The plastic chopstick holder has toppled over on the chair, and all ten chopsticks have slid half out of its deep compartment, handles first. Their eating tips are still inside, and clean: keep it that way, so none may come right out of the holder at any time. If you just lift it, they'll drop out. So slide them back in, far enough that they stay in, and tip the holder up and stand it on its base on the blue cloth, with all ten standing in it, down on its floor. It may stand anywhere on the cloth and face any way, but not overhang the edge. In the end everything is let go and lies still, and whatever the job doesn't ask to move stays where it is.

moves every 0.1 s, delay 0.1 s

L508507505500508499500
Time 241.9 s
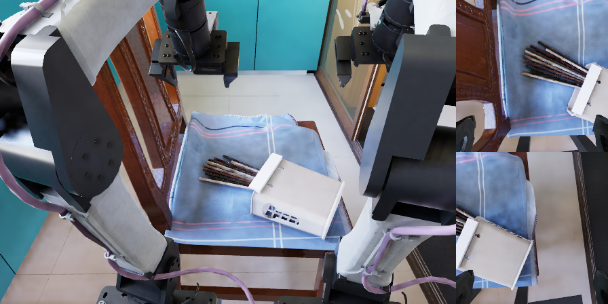C537 R556564379506588547599499490090 L484566386504588547600500490090

L515514509501516499500
L521520513501523499500
L523520515502527498500
L524518517503529497500
L524519517503530497500
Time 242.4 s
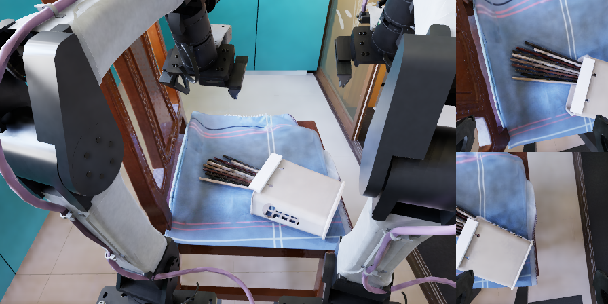C537 R557564379506588547599499490090 L489573389514589544596499471090

L524520516503531497500
L524520514503531496500
L522520513503531496500
L522520512503531496500
L521520511504532496500
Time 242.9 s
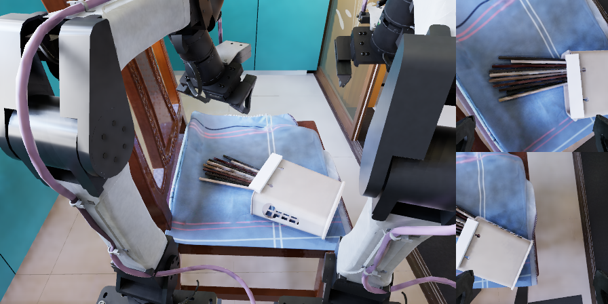C537 R557564379506588547599499490090 L496582394530588536581496441090

L520521510504532496500
L518521508503532495500
L517521507503532495500
L517521505502532495500
L516521504503532495500
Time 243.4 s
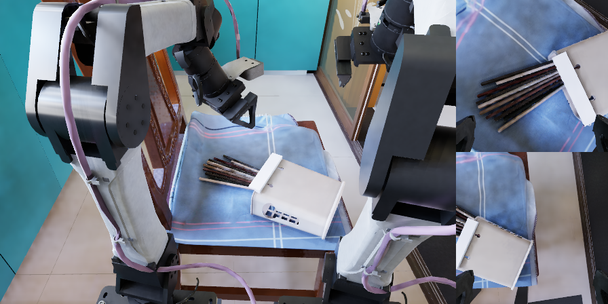C537 R557564379506588547599499490090 L501592398544587523555495417090

L515520503502532494500
L514518503503531494500
L513516503503531494500
L512515501503531493500
L511515500502531493500
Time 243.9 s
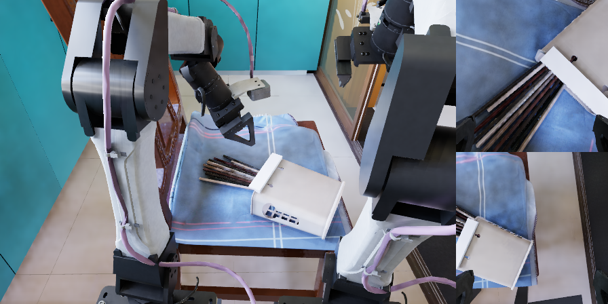C537 R557564379506588547599499490090 L505603400551586507522495403090

L509516498501531493500
L509517495500531494500
L507517493500531494500
L506516491499531494500
L506517490498530494500
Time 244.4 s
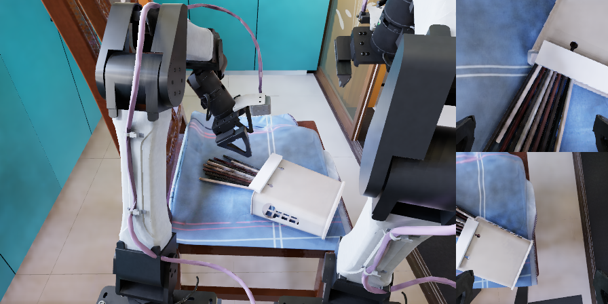C537 R557564379506588547599499490090 L507613403553584490485498401090

L506517489497530494500
L505517487496530494500
L505516485496522495500
L504515484495514495500
L504512483495508497500
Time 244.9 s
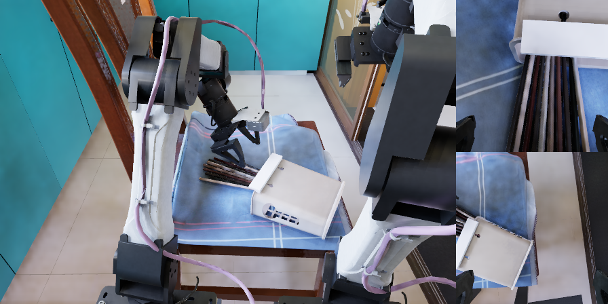C537 R557564379506588547599499490090 L507622404550583476456501410090

L505512484494504497500
L506512485493503498500
L506511487493502498500
L506511488494502498500
L505511488494501498500
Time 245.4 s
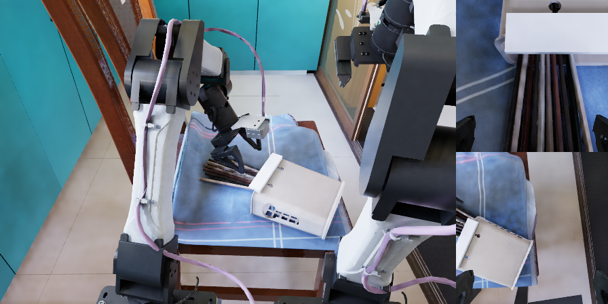C537 R557564379506588547599499490090 L507625403550583474452502412090

L505512487493501498500
L505511488493501498500
L505508488493501498500
L505505488493501498500
L504503487493501498500
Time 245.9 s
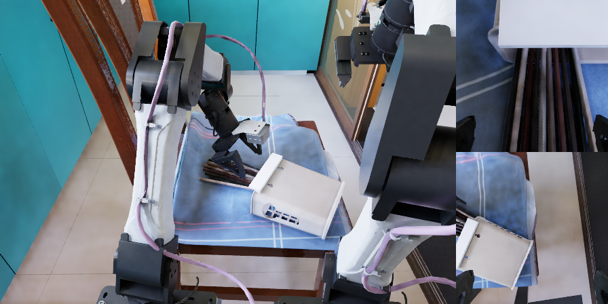C537 R557564379506588547599499490090 L508628403550583474452502413090

L504503487493501498500
L504503487493501498500
L504502486493501498500
L504502487493501498500
L503500489494500498500
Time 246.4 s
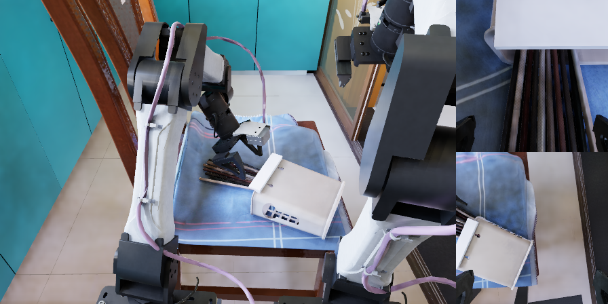C537 R557564379506588547599499490090 L508629402550582473451501413090

L502499493496500499500
L500498496
L500498499
hold
hold
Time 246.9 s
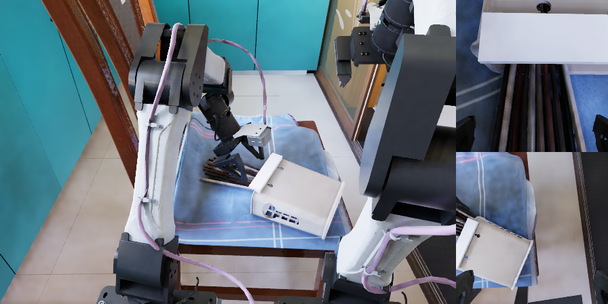C537 R557564379506588547599499490090 L509629399551580469451497413090

hold
L500500502
hold
hold
L500500502
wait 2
L500505499
L501509496
L501510496
L501511496
L501510500
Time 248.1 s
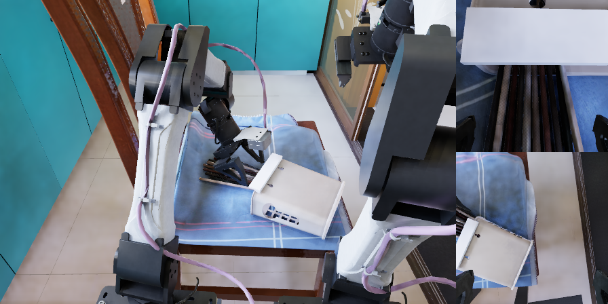C537 R557564379506588547599499490090 L509631398551580468450497413090

L500512500
L500512499
L500513498
L500513498
L500513498
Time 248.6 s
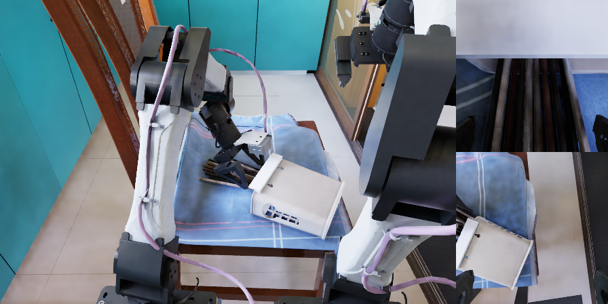C537 R557564379506588547599499490090 L509634398551580469450498413090

L500510499
L500507499
L500505499
L500504498
L500504498
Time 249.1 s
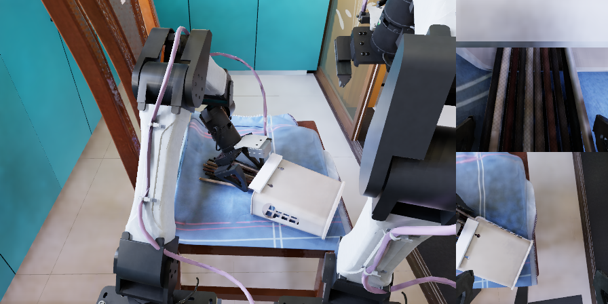C537 R557564379506588547599499490090 L509636399551580469450498413090

L500503498
L500502499
hold
hold
hold
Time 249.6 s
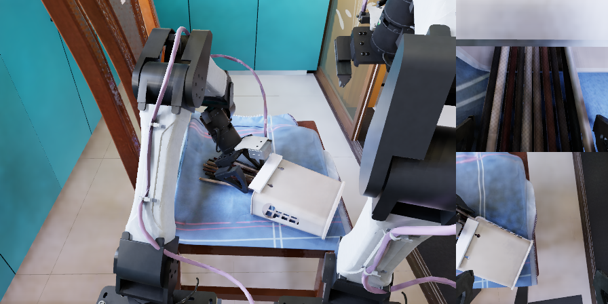C537 R557564379506588547599499490090 L509637398551580469451498413090

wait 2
L500500500500500500495
L500500500500500500495
L500500499500500500494
L500500500500500500494
L499500500500500500494
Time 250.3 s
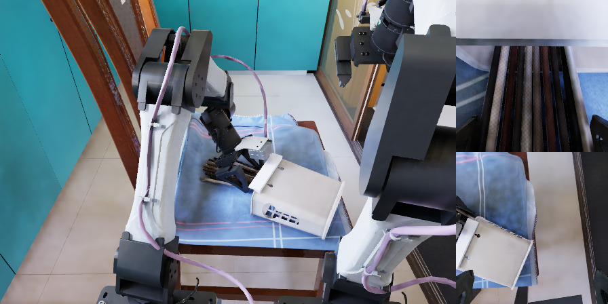C537 R557564379506588547599499490090 L509637398551580469451498413083

L499500499500500500494
L499500499500500500494
L499500499500500500494
L499500499500500500494
L499500499500500501494
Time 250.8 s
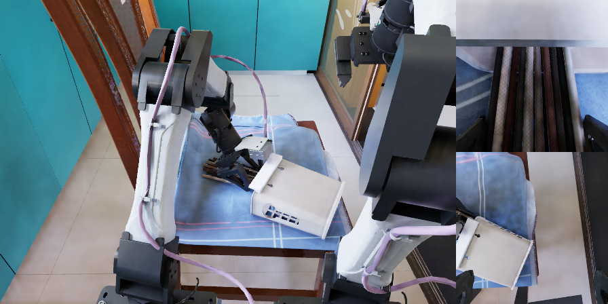C537 R557564379506588547599499490090 L510637398552580470451499413072

L499500499500500501494
L498500499500500501494
L498500499500500501494
L498500499500500501494
L498500499500500501494
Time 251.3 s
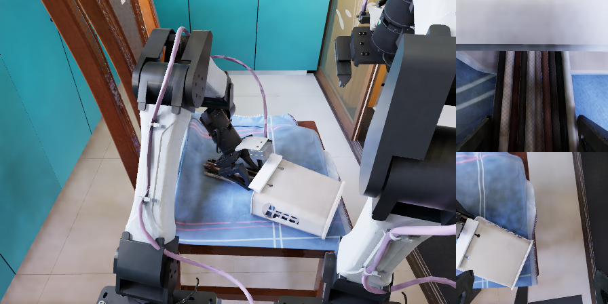C537 R557564379506588547599499490090 L510637398552580470451499413063

L498500499500500501494
L498500500500501501494
L498500500500501501494
L498501500500501501494
L498502500500501501507
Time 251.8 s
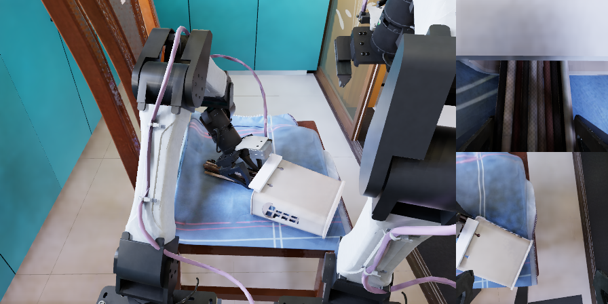C537 R557564379506588547599499490090 L510637398552580469451498413057

L499501501500501501507
hold
hold
L509499498
L516498496
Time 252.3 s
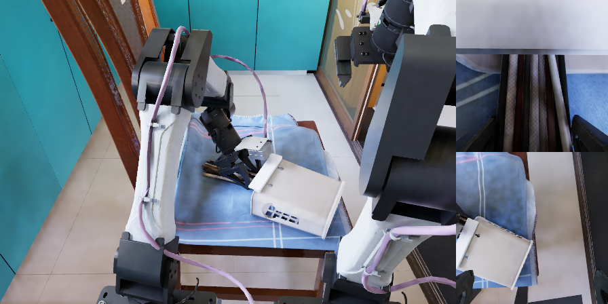C537 R557564379506588547599499490090 L509637397551580469451497413056

L520497494
L523497494
L522497495
L520497496502498497500
L519497498502498497500
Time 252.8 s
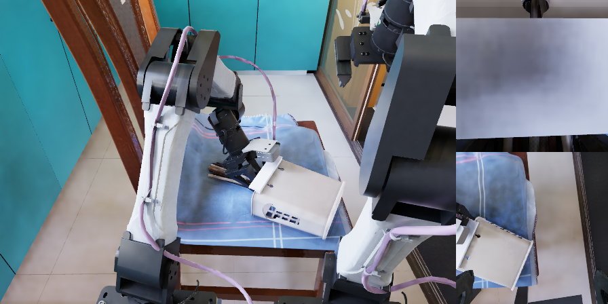C537 R557564379506588547599499490090 L513637395548581467449495414056

L518496498502498497500
L519496498502498497500
L519496498502498497500
L518496499502499497500
L515496500502499496500
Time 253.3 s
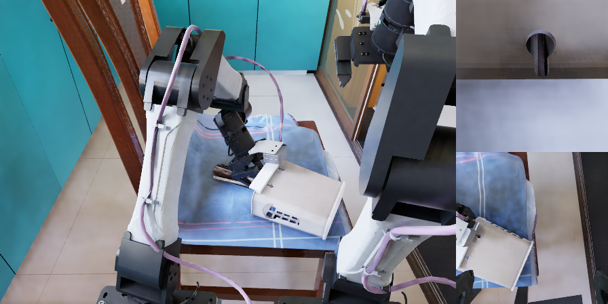C537 R557564379506588547599499490090 L517637393548581467450495414056

L512496501502499496500
L511496502502498496500
L511496502502499496500
L511496502502499496500
L510496502502499496500
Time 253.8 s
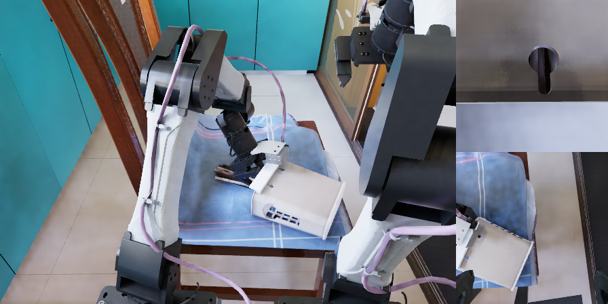C537 R557564379506588547599499490090 L518637393548582468450495413056

L508496502502499496500
L507496503502499497500
L505497503501500497500
L504497503
L503497503
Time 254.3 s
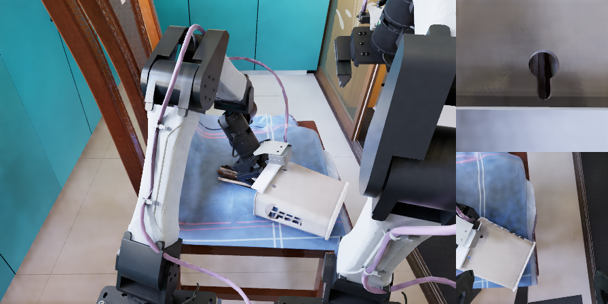C537 R557564379506588547599499490090 L519637393549581469451496413056

L502497503
L501497502
L500498502
L499498502
L499498501
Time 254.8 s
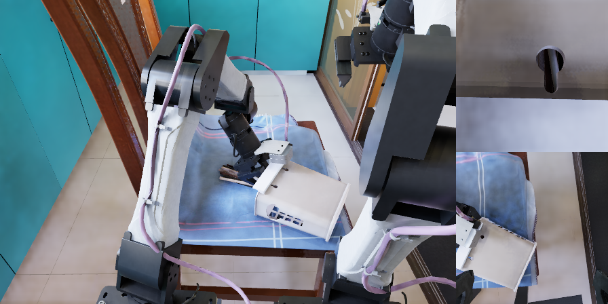C537 R557564379506588547599499490090 L520636393551580469451498413056

L498500500
L497500499
L497500499
L497500498
L497501497
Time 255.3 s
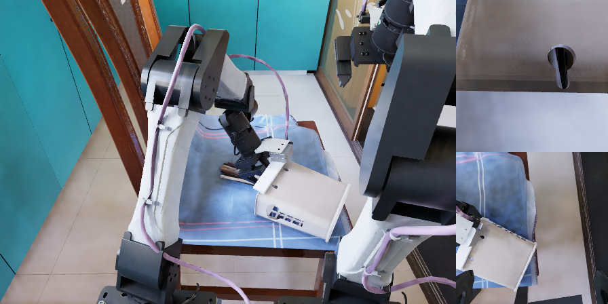C537 R557564379506588547599499490090 L521636394552580470450500413056

L497502497
L497501497
L498501498
L499502498
L499502499
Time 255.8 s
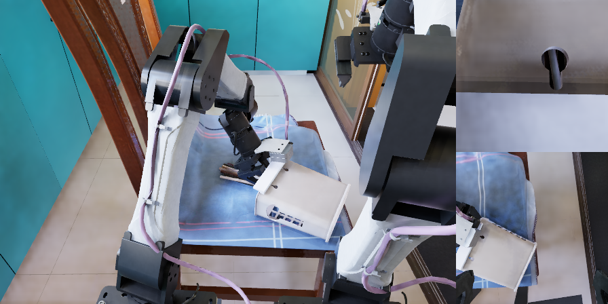C537 R557564379506588547599499490090 L521636393551580469450498413056

hold
L499502500
R500500500500500500460 L498502500500500501514
R500500500500500500460 L497502501500500501514
R500501501500500500460 L494492503500500501509
R500501502500500500460 L492483505
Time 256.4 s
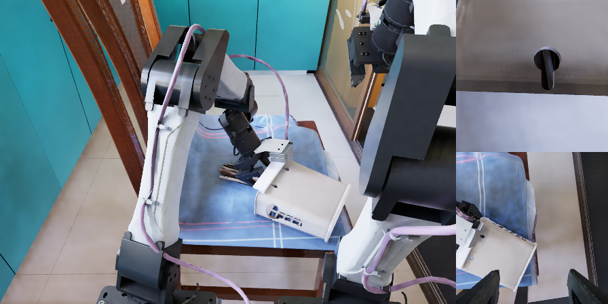C537 R557564379506588547599499490046 L520635393551580468450497413069

R500503503501500500460 L487470508501497500500
R500504505501500500478 L483460511501495500500
R500505506 L481451511502493500500
R499502506 L486456509503495500500
R499504508502500500500 L488454503503492500500
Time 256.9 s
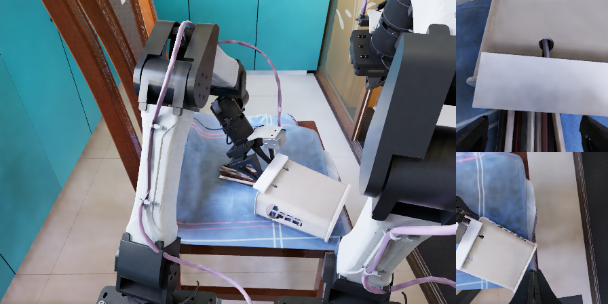C537 R557566379506588547599499490000 L516627396552580470454496411069

R498506511503500500500 L488454498501488501500
R497508513503500500500 L486449498501484501500
R497505511503501500500 L489459498501486501500
R496505514504501500500 L488461496500485501500
R495508517505501500500 L487462494498484501500
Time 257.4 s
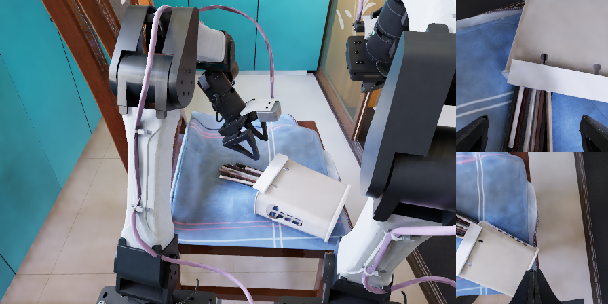C537 R556569382506587548599499490000 L513611397555581479465499406069

R494512519505501501500 L483457493498481501500
R496507516505501501500 L486464495500485500500
R494507519507502500500 L486463494500484500500
R490510524508502500500 L486463493499483500500
R486516528508501501500 L483458492499481500500
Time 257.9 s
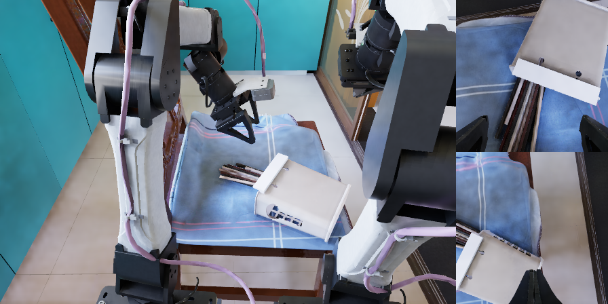C537 R554574387505586551599500490000 L508598395558581488482498402069

R491508522507502501500 L486465494500485500500
R489507526509503500500 L486463494501485500500
R484511530510503500500 L485460494502484501500
R477519534510502501500 L481454494502481501500
R485513528508503501500 L485461496503485501500
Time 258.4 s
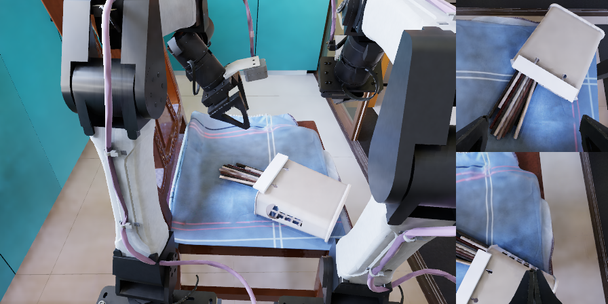C537 R548582394504583555600502490000 L504587392559581496500495400069

R484509529510504501500 L484462494503484501500
R481508530512504501500 L483466493502483502500
R472513532512503501500 L480461492502481502500
R480509526509504501500 L484467495503485502500
R480507526510505501500 L485468495503484501500
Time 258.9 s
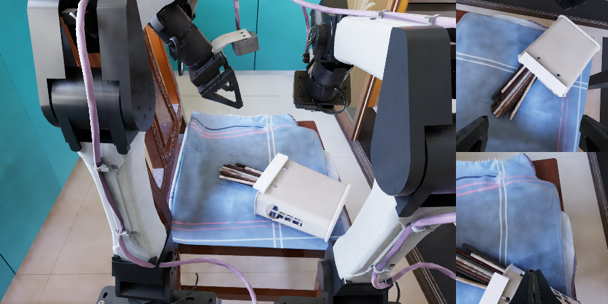C537 R539590402503580560600503491000 L498573389558581507518495402069

R478506527511505502500 L484471494502483502500
R470512528512504502500 L482468494503480502500
R478509522509504502500 L485472496504484502500
R477507522510504502500 L486474496504484502500
R475504524512505502500 L486476497503483502500
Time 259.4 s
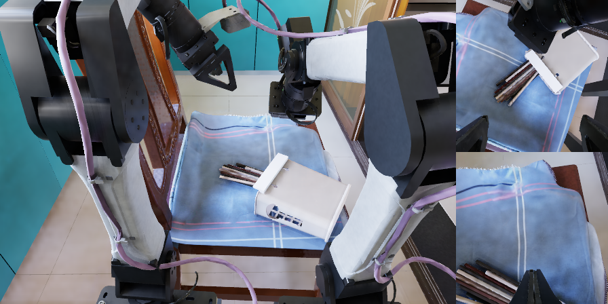C537 R529597409503576565599505490000 L495564386555582516535495406069

R467509526512504502500 L484475497503480502500
R475508519509504501500 L486478499505484501500
R476506519510505502500 L487478498505483501500
R474504520512505502500 L488480499505482502500
R466509522512505502500 L487479501505480502500
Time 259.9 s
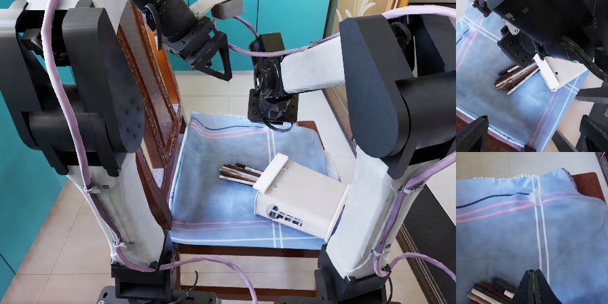C537 R518602415504570571599506489000 L491559383551583523550493414069

R475508516510504502500 L490481502506484502500
R476508516510505502500 L490483502506483502500
R474506516512505503500 L492485503506482502500
R464510519513505503500 L492484503506480502500
R472507514511504503500 L494485505507484501500
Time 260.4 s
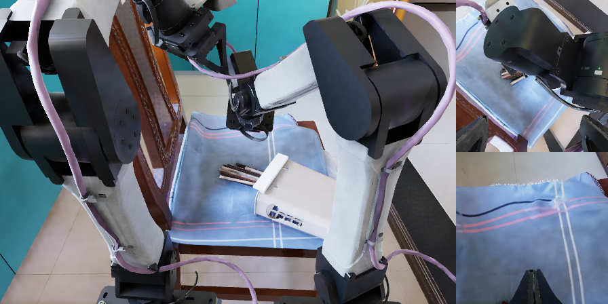C537 R506609420504564576599508488000 L489555382544584531566493425069

R475506513512505503500 L494487507507488501500
R474505514514505504500 L495489509508493501500
R467511515515505504500 L497490509508495501500
R474510510511504503500 L497489509509497501500
R478512508513505504500 L498489509509497501500
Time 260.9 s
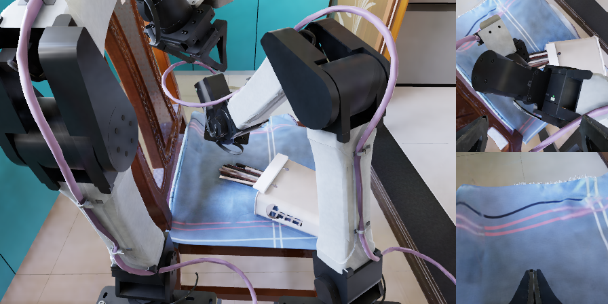C537 R494617423504557582599510488000 L488555381540585534573493432069

R480512508516506505500 L498491507508498500500
R477519506517505505500 L499493505505499500500
R482517503513504504500 L500497504
R491511504511505504500 L500501503
R497504507510507504500 L500501502
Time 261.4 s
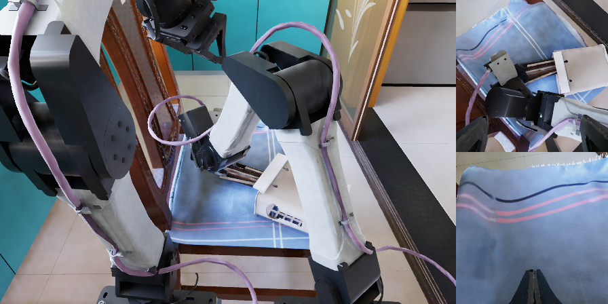C537 R486629424505549587599511488000 L487552383539582541574499433069

R500506507508507504500 L500502501
R499507504505506503500
R498505503505505503500
R497502504505505503500
R496503504505505503500
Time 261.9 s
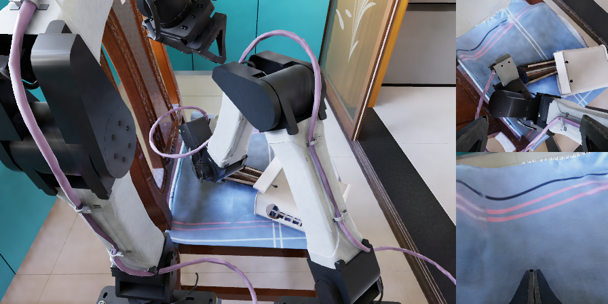C537 R487633425509545589598513483000 L487552383539582541574499433069

R496504504504505502500
R496500504504504502500
R496499504504504502500
R497500503504504502500
R497502503504504502500
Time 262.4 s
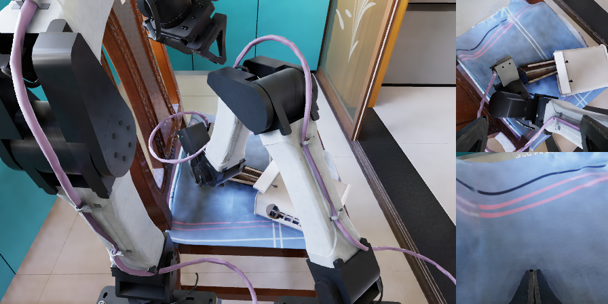C537 R487636425512545589597513480000 L487552384539582541574498433069

R496501502504503502500
R496499502503502502500
R496500502502502502500
R496500501
R496500501
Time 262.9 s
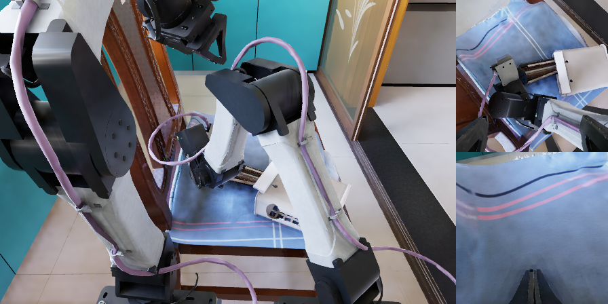C537 R487636426514543589596515478000 L487552383539582541574498433069

R497500500
R497500500
hold
hold
hold
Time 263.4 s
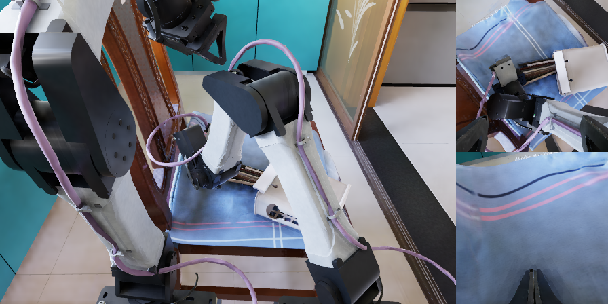C537 R486637426514542589596516477000 L487552383539583541574498433069

hold
hold
R502499495499500497500
R504499489498500494500
R507499484498502494500
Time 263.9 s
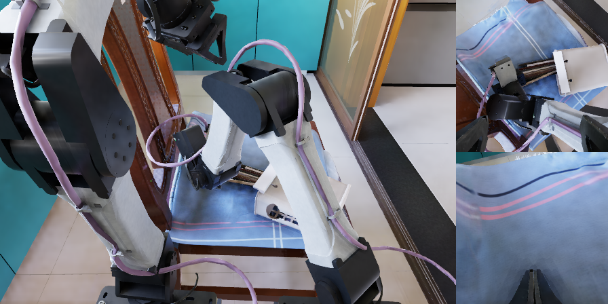C537 R486637425515542589596516477000 L488552383539583541574498433069

R511499480498504494500
R521499479498509497500
R528499480499514499500
R535499482500519502500
R540499482500522503500
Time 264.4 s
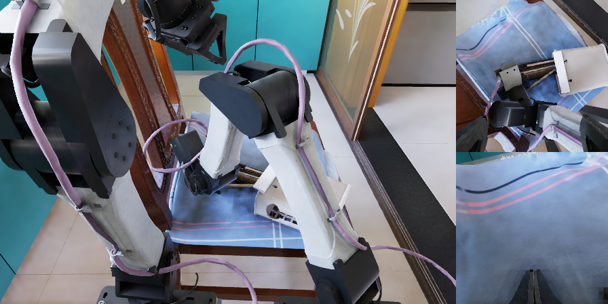C537 R489637421523541588594514469000 L488552383539583541574498433069

R541499482500522502500
R542499482500523501500
R538499483499520500500
R534499485498518499500
R528498487497514498500
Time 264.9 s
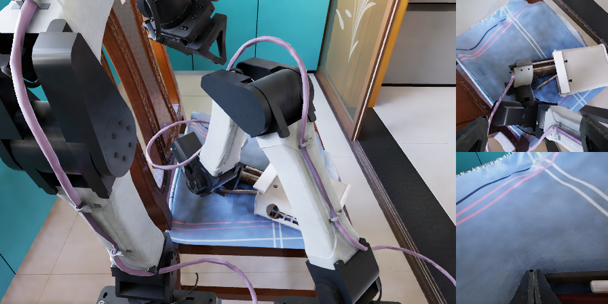C537 R498637417541540582583520449000 L488552383539583541574498433069

R524498489497511497500
R513489496494503496500
R504481502492497495500
R505458499490495495500
R508438495490495497500
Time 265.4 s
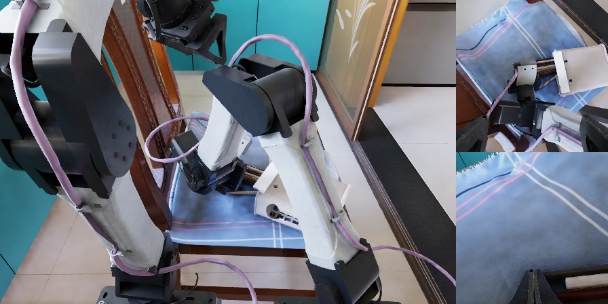C537 R501635415547542578580517443000 L488552383539583541574498433069

R516429481489495497500
R524432469488495496500
R530456459486495494500
R534480453483495492500
R534497453482496491500
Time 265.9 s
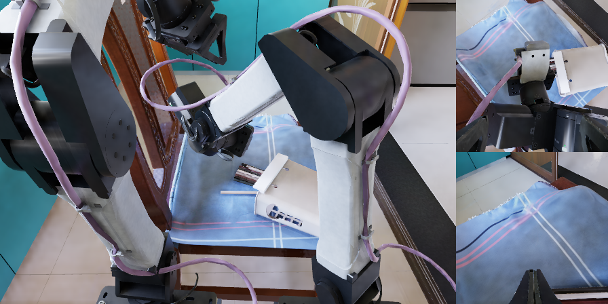C537 R504607409542546579583517446000 L488552383539583541574498433069

R527503463485496492500
R525504469488497494500
R524505474490497495500
R524506476490497496500
R522504480492497497500
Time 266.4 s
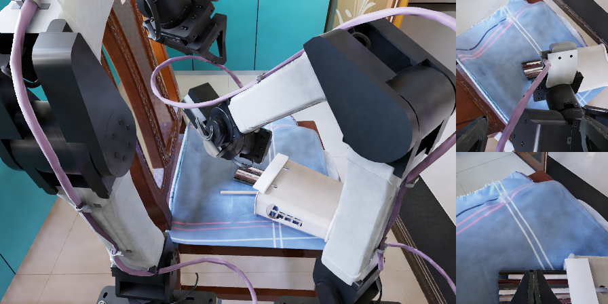C537 R512607398542553574585506448000 L488552383539583541574498433069

R520503483493498497500
R516503485494498497500
R515504486494498497500
R515504486494498497500
R515504486494498498500
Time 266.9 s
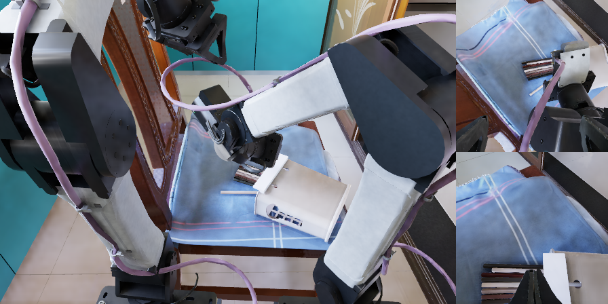C537 R517607394541555573586503449000 L488552383539583541574498433069

R515503486494498498500
R513503488495499498500
R511503490496499498500
R509504492496499498500
R508503493496499498500
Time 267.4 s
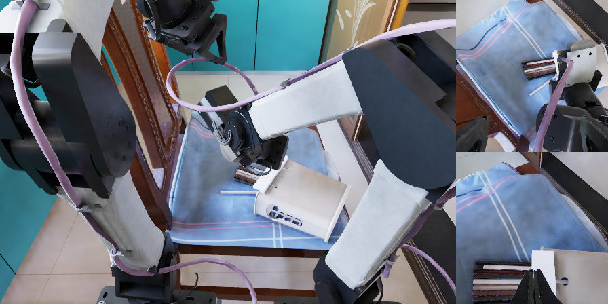C537 R519607392541556572586502449000 L488552383539583541574498433069

R508502493496499498500
R508502493497499498500
R507502494497500499500
R504502496
R502502499
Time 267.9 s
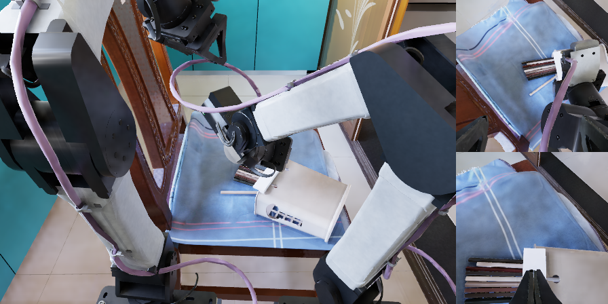C537 R521608390541558571586500450000 L488552383539583541574498433069

R500500500
hold
hold
hold
hold
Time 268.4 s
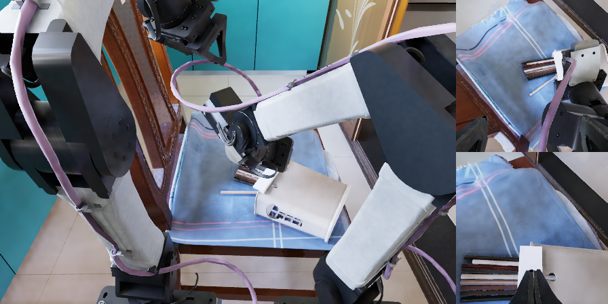C537 R521608390542559570587498450000 L488552383539583541574498433069

R499503502501501500540
R499508503502503500540
R499515503503503499537
R500520503503502499513
R501519502504502498507
R502515502504502499500
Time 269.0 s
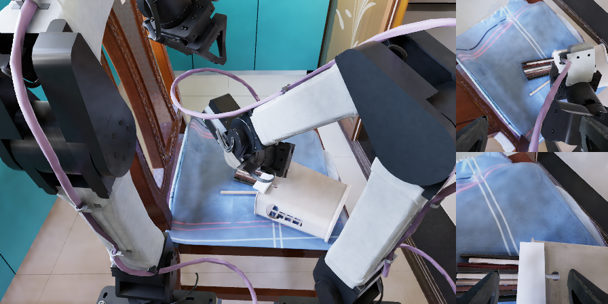C537 R521613390542559569586497449051 L488552383539583541574498433069

R501511503505502499500
R501510503505502499500
R501510502504502498500
R501510502503502498500
R501510501503502498500
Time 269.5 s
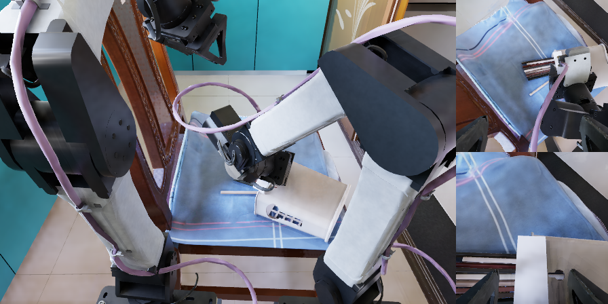C537 R521617391543557570586498449052 L488552383539583541574498433069

R501510500503501499500
R501508499503501499500
R501505500
R500502501
R500502500
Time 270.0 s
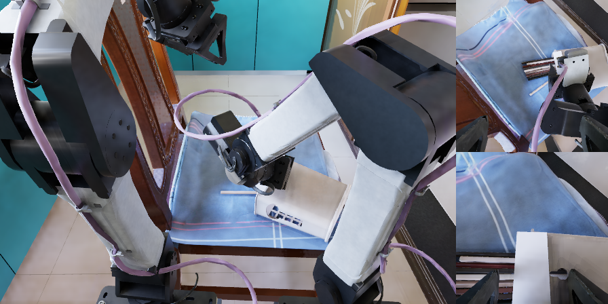C537 R521619391543557571586500449052 L488552383539583541574498433069

R501503499
R501503499
R501503499
R501502499
R500502499
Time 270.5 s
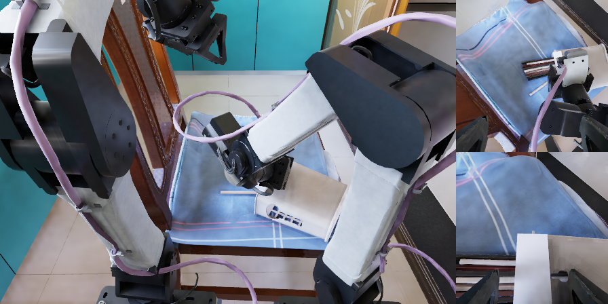C537 R521619391544555571585499448052 L488552383539583541574498433069

R500502498
R500502498
R500502499
R500502499
R500502499
R500502499498500500460
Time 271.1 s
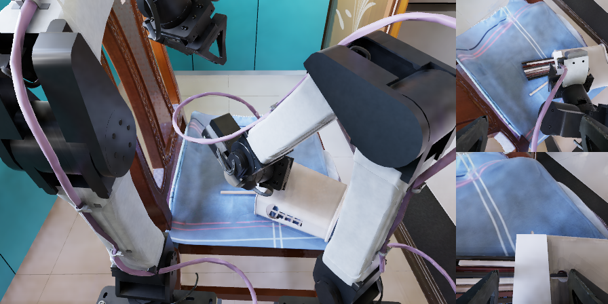C537 R521619391544554571585499448052 L488552383539583541574498433069

R500502499498500500460
R499502499499500500467
R498502500499499501487
R499503499
R500503499
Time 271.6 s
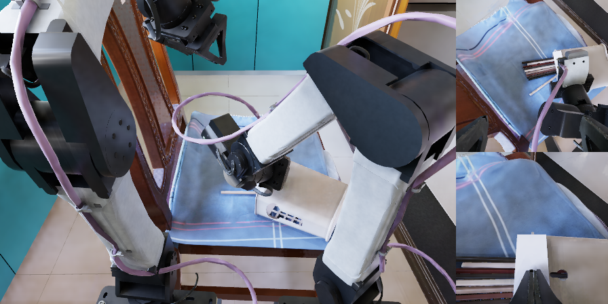C537 R521619391545553572585500447000 L488552383539583541574498433069

R500502499
R500503499
R500493500501499503500
R501483500504499507500
R501470501508499513500
R501459502512499517500
R500453506516500521500
R498453508517500522500
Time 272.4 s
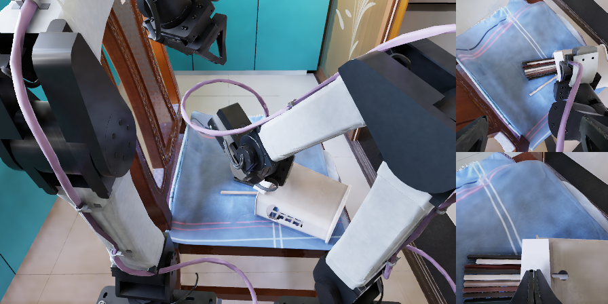C537 R521613390535556575585513450000 L488552383539583541574498433069

R495459509517499523500
R493462511518499524500
R492464514519499526500
R491463516520499527500
R490462518521499529500
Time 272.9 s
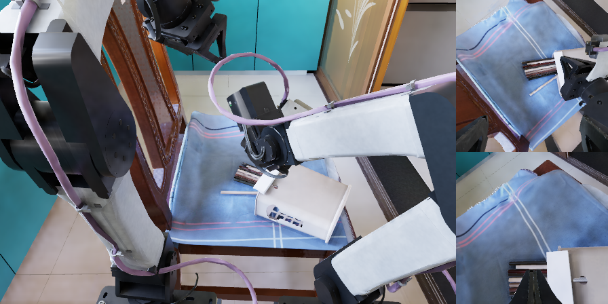C537 R519603392519553582579541455000 L488552383539583541574498433069

R489461519522498529500
R490462520523498530500
R491462520523498530500
R493462520523498531500
R494462521524498531500
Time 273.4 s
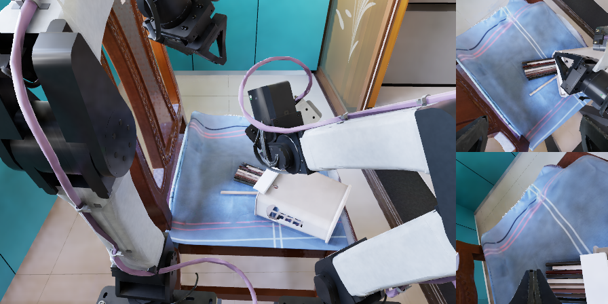C537 R517600396502546589563569464000 L488552383539583541574498433069

R497464520524498532500
R498467519524498531500
R501470517524498531500
R503469516525498532500
R507468513525499531500
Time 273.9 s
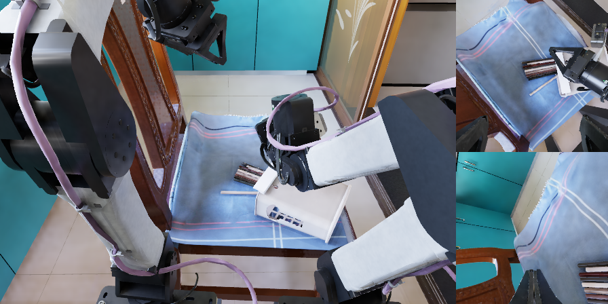C537 R517602400488533594536589473000 L488552383539583541574498433069

R509466510526499530500
R505460508524500522500
R505459506524500518500
R506458505523501516500
R507464504520501513500
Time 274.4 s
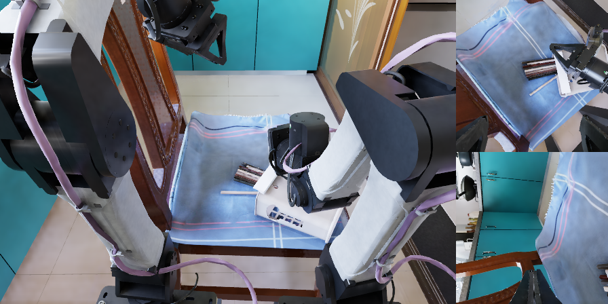C537 R520604402482519596511598483000 L488552383539583541574498433069

R507469503517502509500
R504469503516502506500
R504474502515502504500
R505479502513503502500
R505480502512503502500
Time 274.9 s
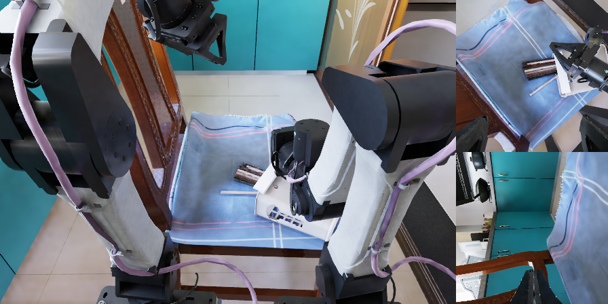C537 R521605403480513597503599488000 L488552383539583541574498433069

R505476502512503502500
R505473502513503502500
R505473502512503502500
R505475502511503501500
R505476502511503501500
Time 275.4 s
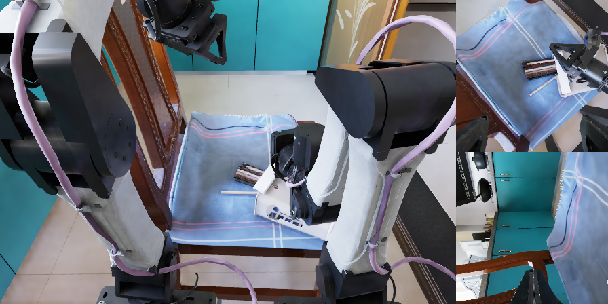C537 R521605403480511597502599489000 L488552383539583541574498433069

R505476502510503501500
R505478502509503501500
R504483501507502501500
R504485501506502501500
R503489501505501500500
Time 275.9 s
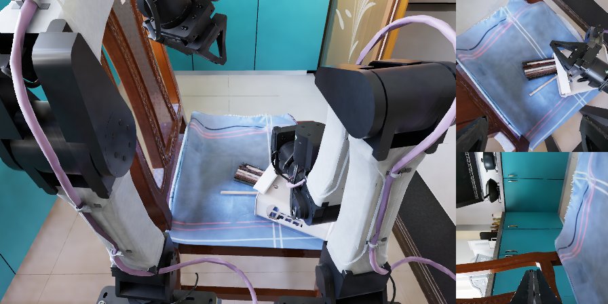C537 R521602403481505598501600495000 L488552383539583541574498433069

R502493500503501500500
R501496500
hold
hold
R499503500
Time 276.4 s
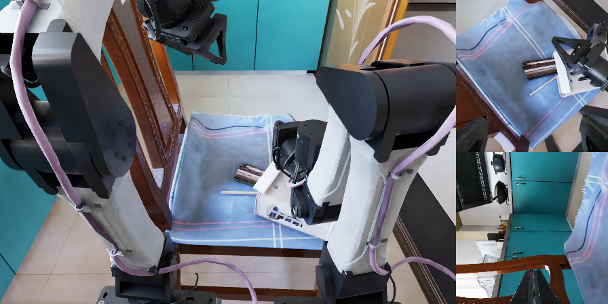C537 R522598403482501598501600499000 L488552383539583541574498433069

R499504500
R499504500
R499504500
R499504500
R499504500
R500504500
R500503500
R500503500
R500502500
hold
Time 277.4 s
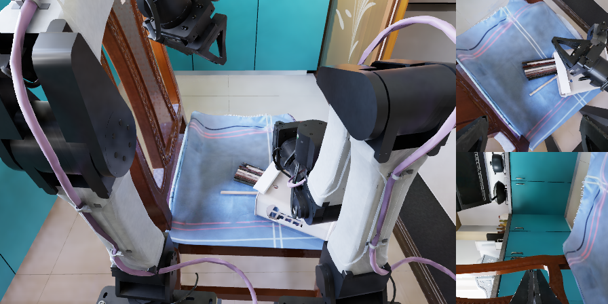C537 R522599403482502598501600499000 L488552383539583541574498433069

hold
hold
hold
R512497498496498495500 L505514496501506500481
R524492495492496491500 L509527493501513499481
R526488494492495490500 L511531491501515499489
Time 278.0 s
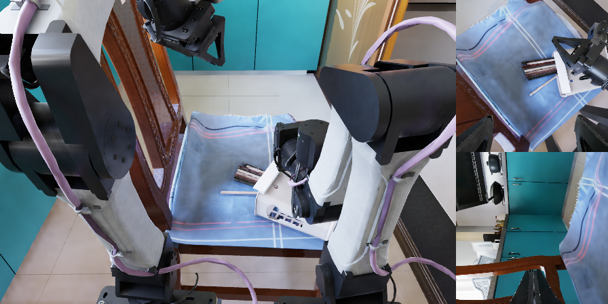C537 R525599403483504599503600496000 L488555382540583539573498431056

R522489492489491488500 L513530494503518498500
R517499493483488487500 L516531495504521497500
R513503492483488488500 L514528496504520497500
R514499489483488488500 L515530495504521497500
R514499486481486487500 L515531495505522496500
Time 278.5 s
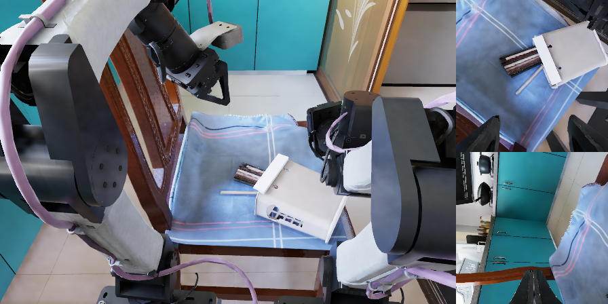C537 R539590401484515598518598488000 L492570378548583528557495418051

R511496486484487489500 L513529495505520497500
R513489483485488489500 L514530495505521496500
R510488479485487488500 L514531495505522496500
R508488480486488490500 L513529495504520496500
R509483479487488489500 L512532495503521496500
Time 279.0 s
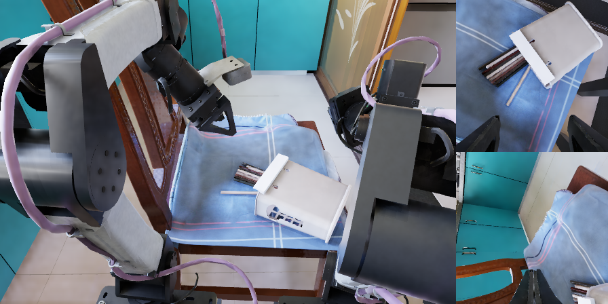C537 R549586397480535591535590473000 L495583375555581517536495407051

R507483477486487488500 L513536496503522496500
R505485479488489490500 L511534495501520496500
R505485478487489490500 L511536494501521496500
R502488476485489490500 L512536494502522496500
R502488480487490491500 L511533494501520496500
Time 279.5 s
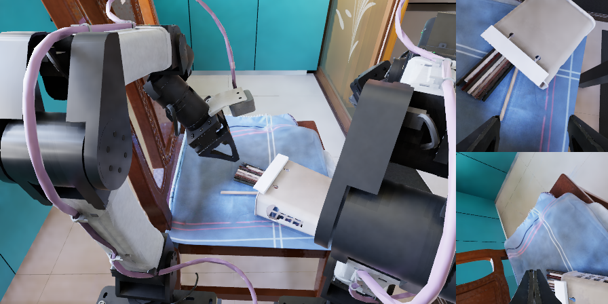C537 R556578391479551583551578465000 L497597374560580505514496401051

R501486480488490490500 L511536493501521496500
R501489478486491488500 L511537493501523495500
R502490481487493490500 L510533492501520496500
R503489482487493488500 L510536492500521496500
R503491481486493488500 L510537492501522495500
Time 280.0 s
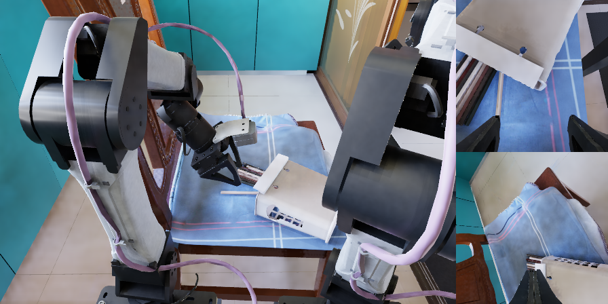C537 R559571386480565573566564461000 L500612374561579492490497401051

R503493483487494489500 L508534492500520495500
R501493484487494488500 L509537490498516493500
R501494484486494487500 L510535491497512490500
R499494487488494489500 L510529491496508490500
R499495488487493488500 L514523489494506485500
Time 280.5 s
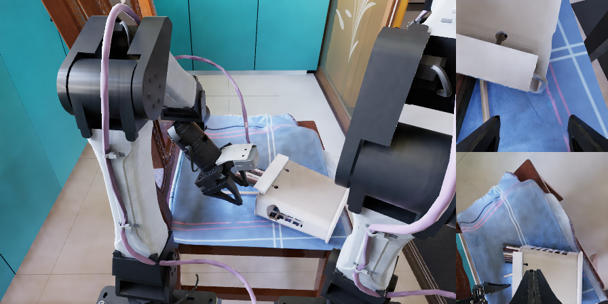C537 R562568382487578561578546458000 L502626374562576480471498404051

R498497488485493487500 L517516489494505481500
R498497490488495489500 L515510489494503483500
R498498491492497493500 L516506486492503483500
R499500491495499497500 L517500486492503482500
R498498494 L517500486491502482500
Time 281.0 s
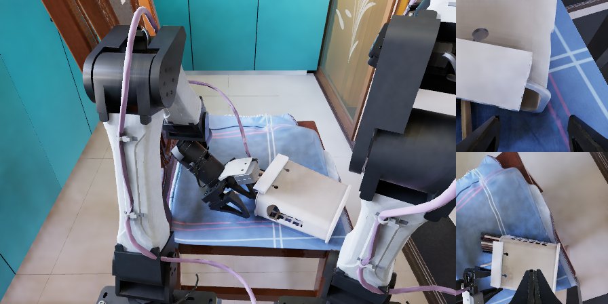C537 R562567380494586550586530458000 L506633372572565474465501406051

R497496497 L513499487491501486500
R496495498 L511496489493500488500
R496496499 L511495489492500489500
R497498500 L512497487491500489500
L512498486490501489500
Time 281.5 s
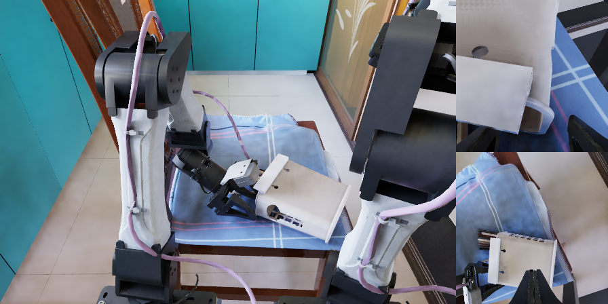C537 R562567379495587548587528458000 L510633371580553471464502407051

L511498486491501490500
L510497487492500491500
L507496489493500493500
L505497489493500495500
L503498488492500497500
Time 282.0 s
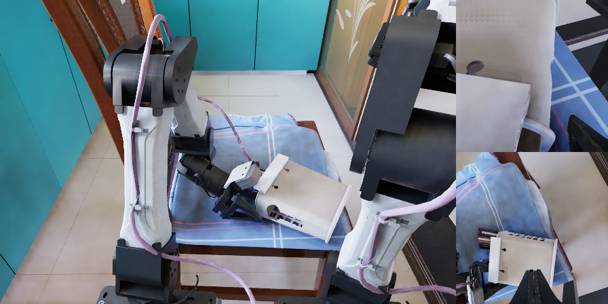C537 R561566379495587548587528459000 L513633370583546469464504407051

L503499488492500498500
L502499488492500498500
L502499488492500498500
L501499489493500498500
L501499492494500499500
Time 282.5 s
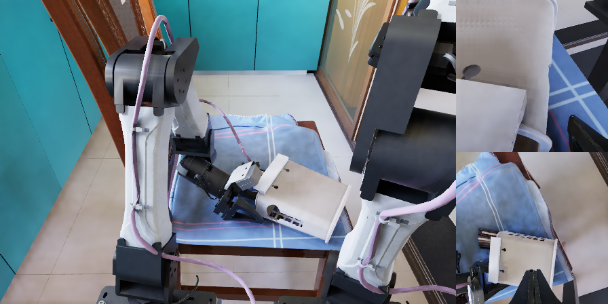C537 R561566379495587548587528459000 L514633369584544468464502407051

L500499495496500500500
L500499498
hold
hold
hold
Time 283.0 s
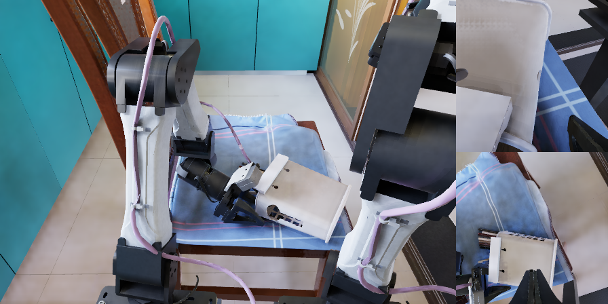C537 R561566379495587548587528458000 L514633367584541466464498407051

hold
L500500501501500500460
L500500501501500500460
L500500501501500500467
L500500501501500500488
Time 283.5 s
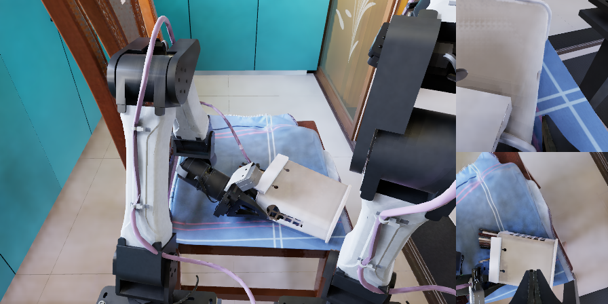C537 R561566379495587548586528458000 L514633367584541466464498407008

hold
L498502501
L498502501
L499502501
L498494501501500506498
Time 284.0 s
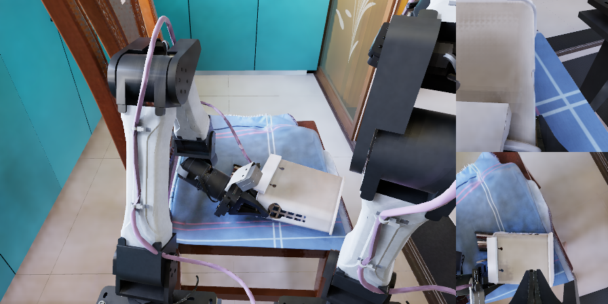C537 R561566379494587548586528459000 L514632367585541466463499407002

L497486501503500510498
L493475504506500516498
L491466504508500521498
L489463505508500523498
L488462508509500524498
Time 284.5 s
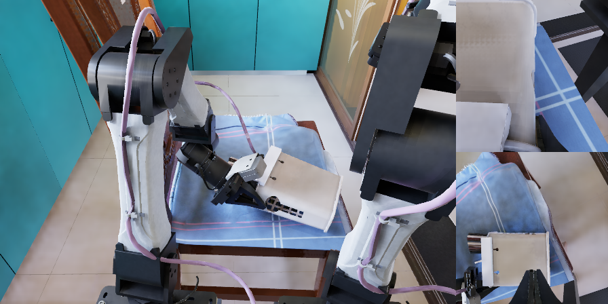C537 R561566379494587548586528459000 L512626368577556469464499407002

L487465510510500523498
L486467510510500523498
L485469510511500523498
L485470511512501523498
L484472511512501524498
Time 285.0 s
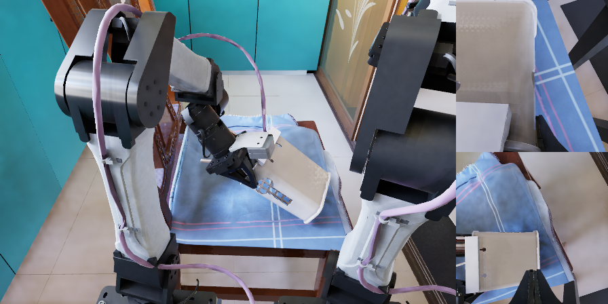C537 R561566379495587548586528459000 L507615372554581477465497406002

L484472512513501523498
L484473513514501523498
L484474514514501524498
L484476516516500525498
L484478518517500526498
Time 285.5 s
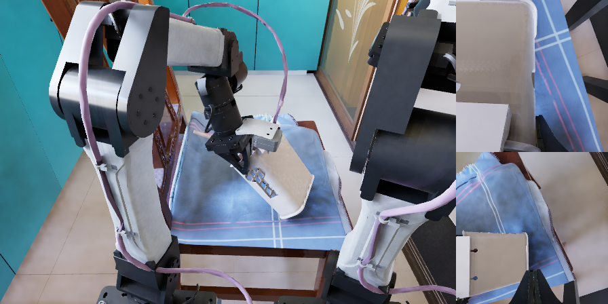C537 R561566379495587548586528459000 L502608375526595485463496407002

L488481516516501525498
L489483514516500525498
L493486514516500525498
L495489514516500525498
L499492513516499525498
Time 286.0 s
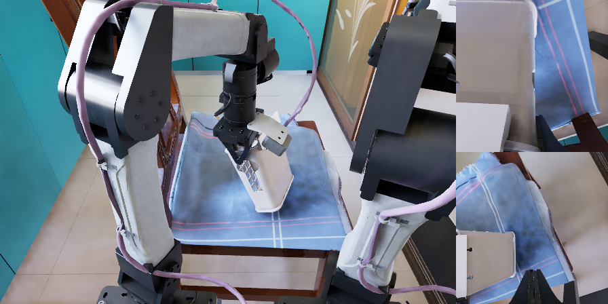C537 R561566379495587548586528459000 L500603377495600499462497408002

L499494512515499525498
L498497511514498523498
L496498510513497521498
L492501509510497516498
L489503510508497512498
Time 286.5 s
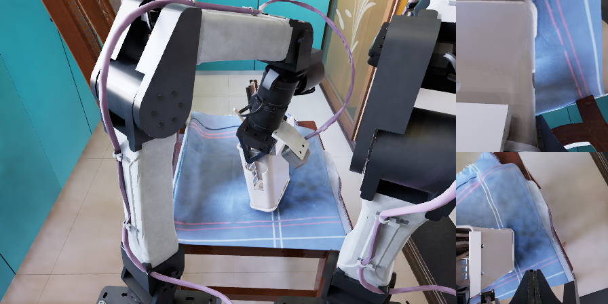C537 R561566379495587548586528459000 L505603377474596512459500409002

L487506510506497509498
L488509509505498508498
L489511509504499507498
L489510509504499507498
L489509509504499507498
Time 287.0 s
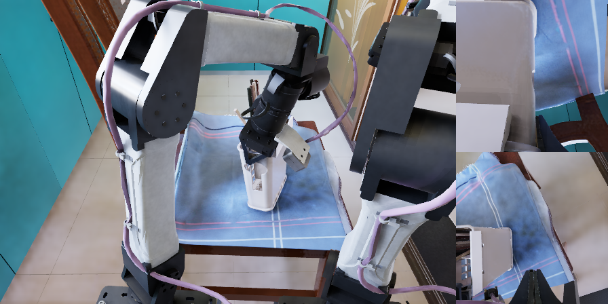C537 R561566379495587548586528459000 L504604377471595514461501408002

L490509509503499507498
L490509509503499507498
L490509509503500507498
L490509509503500507498
L490508509503499507498
L490508509503500507498
L490508509503500507498
L490508509503500507498
L490508509503499507498
L490508509503499507498
L490508509503500507498
L490508509503500507498
L499505503503500507524
L508502496503499507524
L510490496502500503518
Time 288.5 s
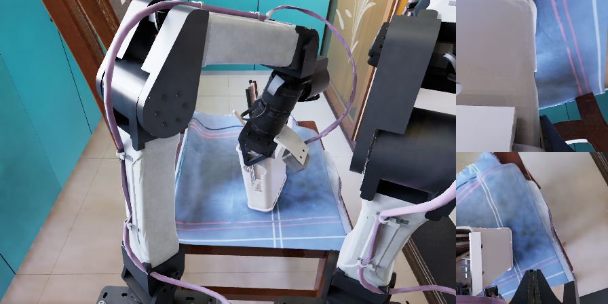C537 R561566379495587548586528459000 L504605377468594514462501407016

L509474497501501498500
L503460495499501491500
L498455486496501487500
L490456471493501483500
L485457461492502479500
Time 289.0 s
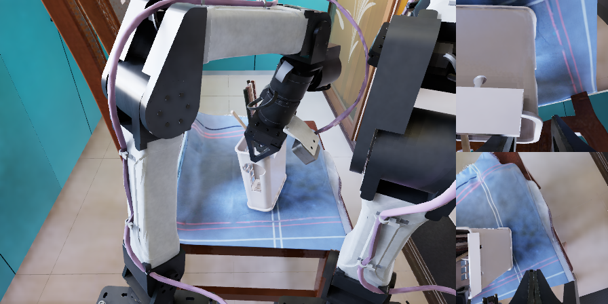C537 R561566379495587548586528459000 L507597374473596513463502407026

L488470468493503485500
L493485479494504491500
L499499491495504497500
L501503498497503499500
L500503500498503500500
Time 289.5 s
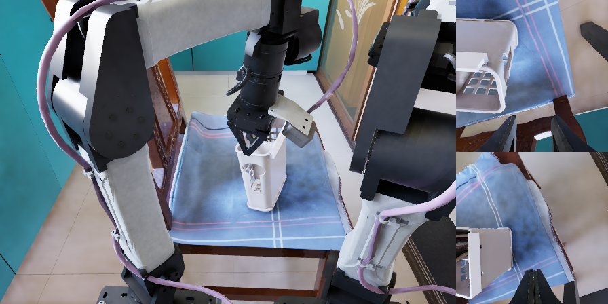C537 R561566379495587548586528459000 L504587365489599508463503407026

L500502501
hold
hold
hold
hold
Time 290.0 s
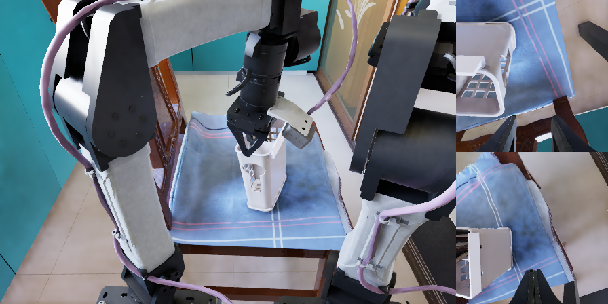C537 R561566379495587548586528459000 L504588365489599506461501408026

hold
hold
hold
hold
hold
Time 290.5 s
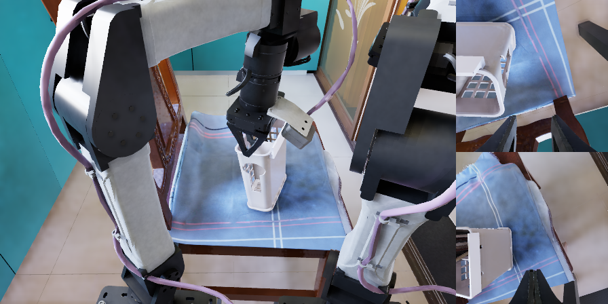C537 R561566379495587548586528459000 L504588365489599506461501408026

hold
hold
hold
hold
hold
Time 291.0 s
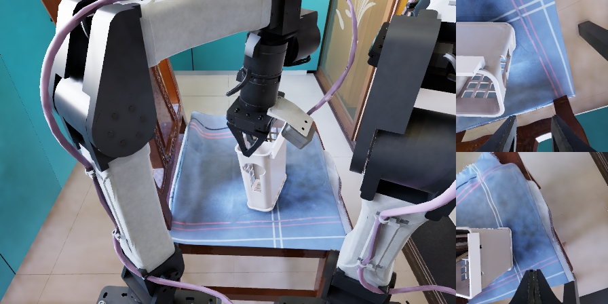C537 R561566379495587548586528459000 L504588365489599506461501408026

hold
hold
hold
hold
hold
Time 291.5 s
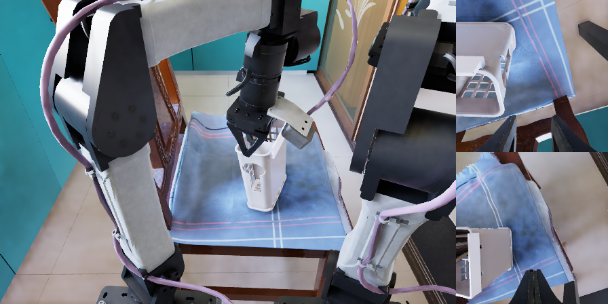C537 R561566379495587548586528459000 L504588365489599506461501408026

done
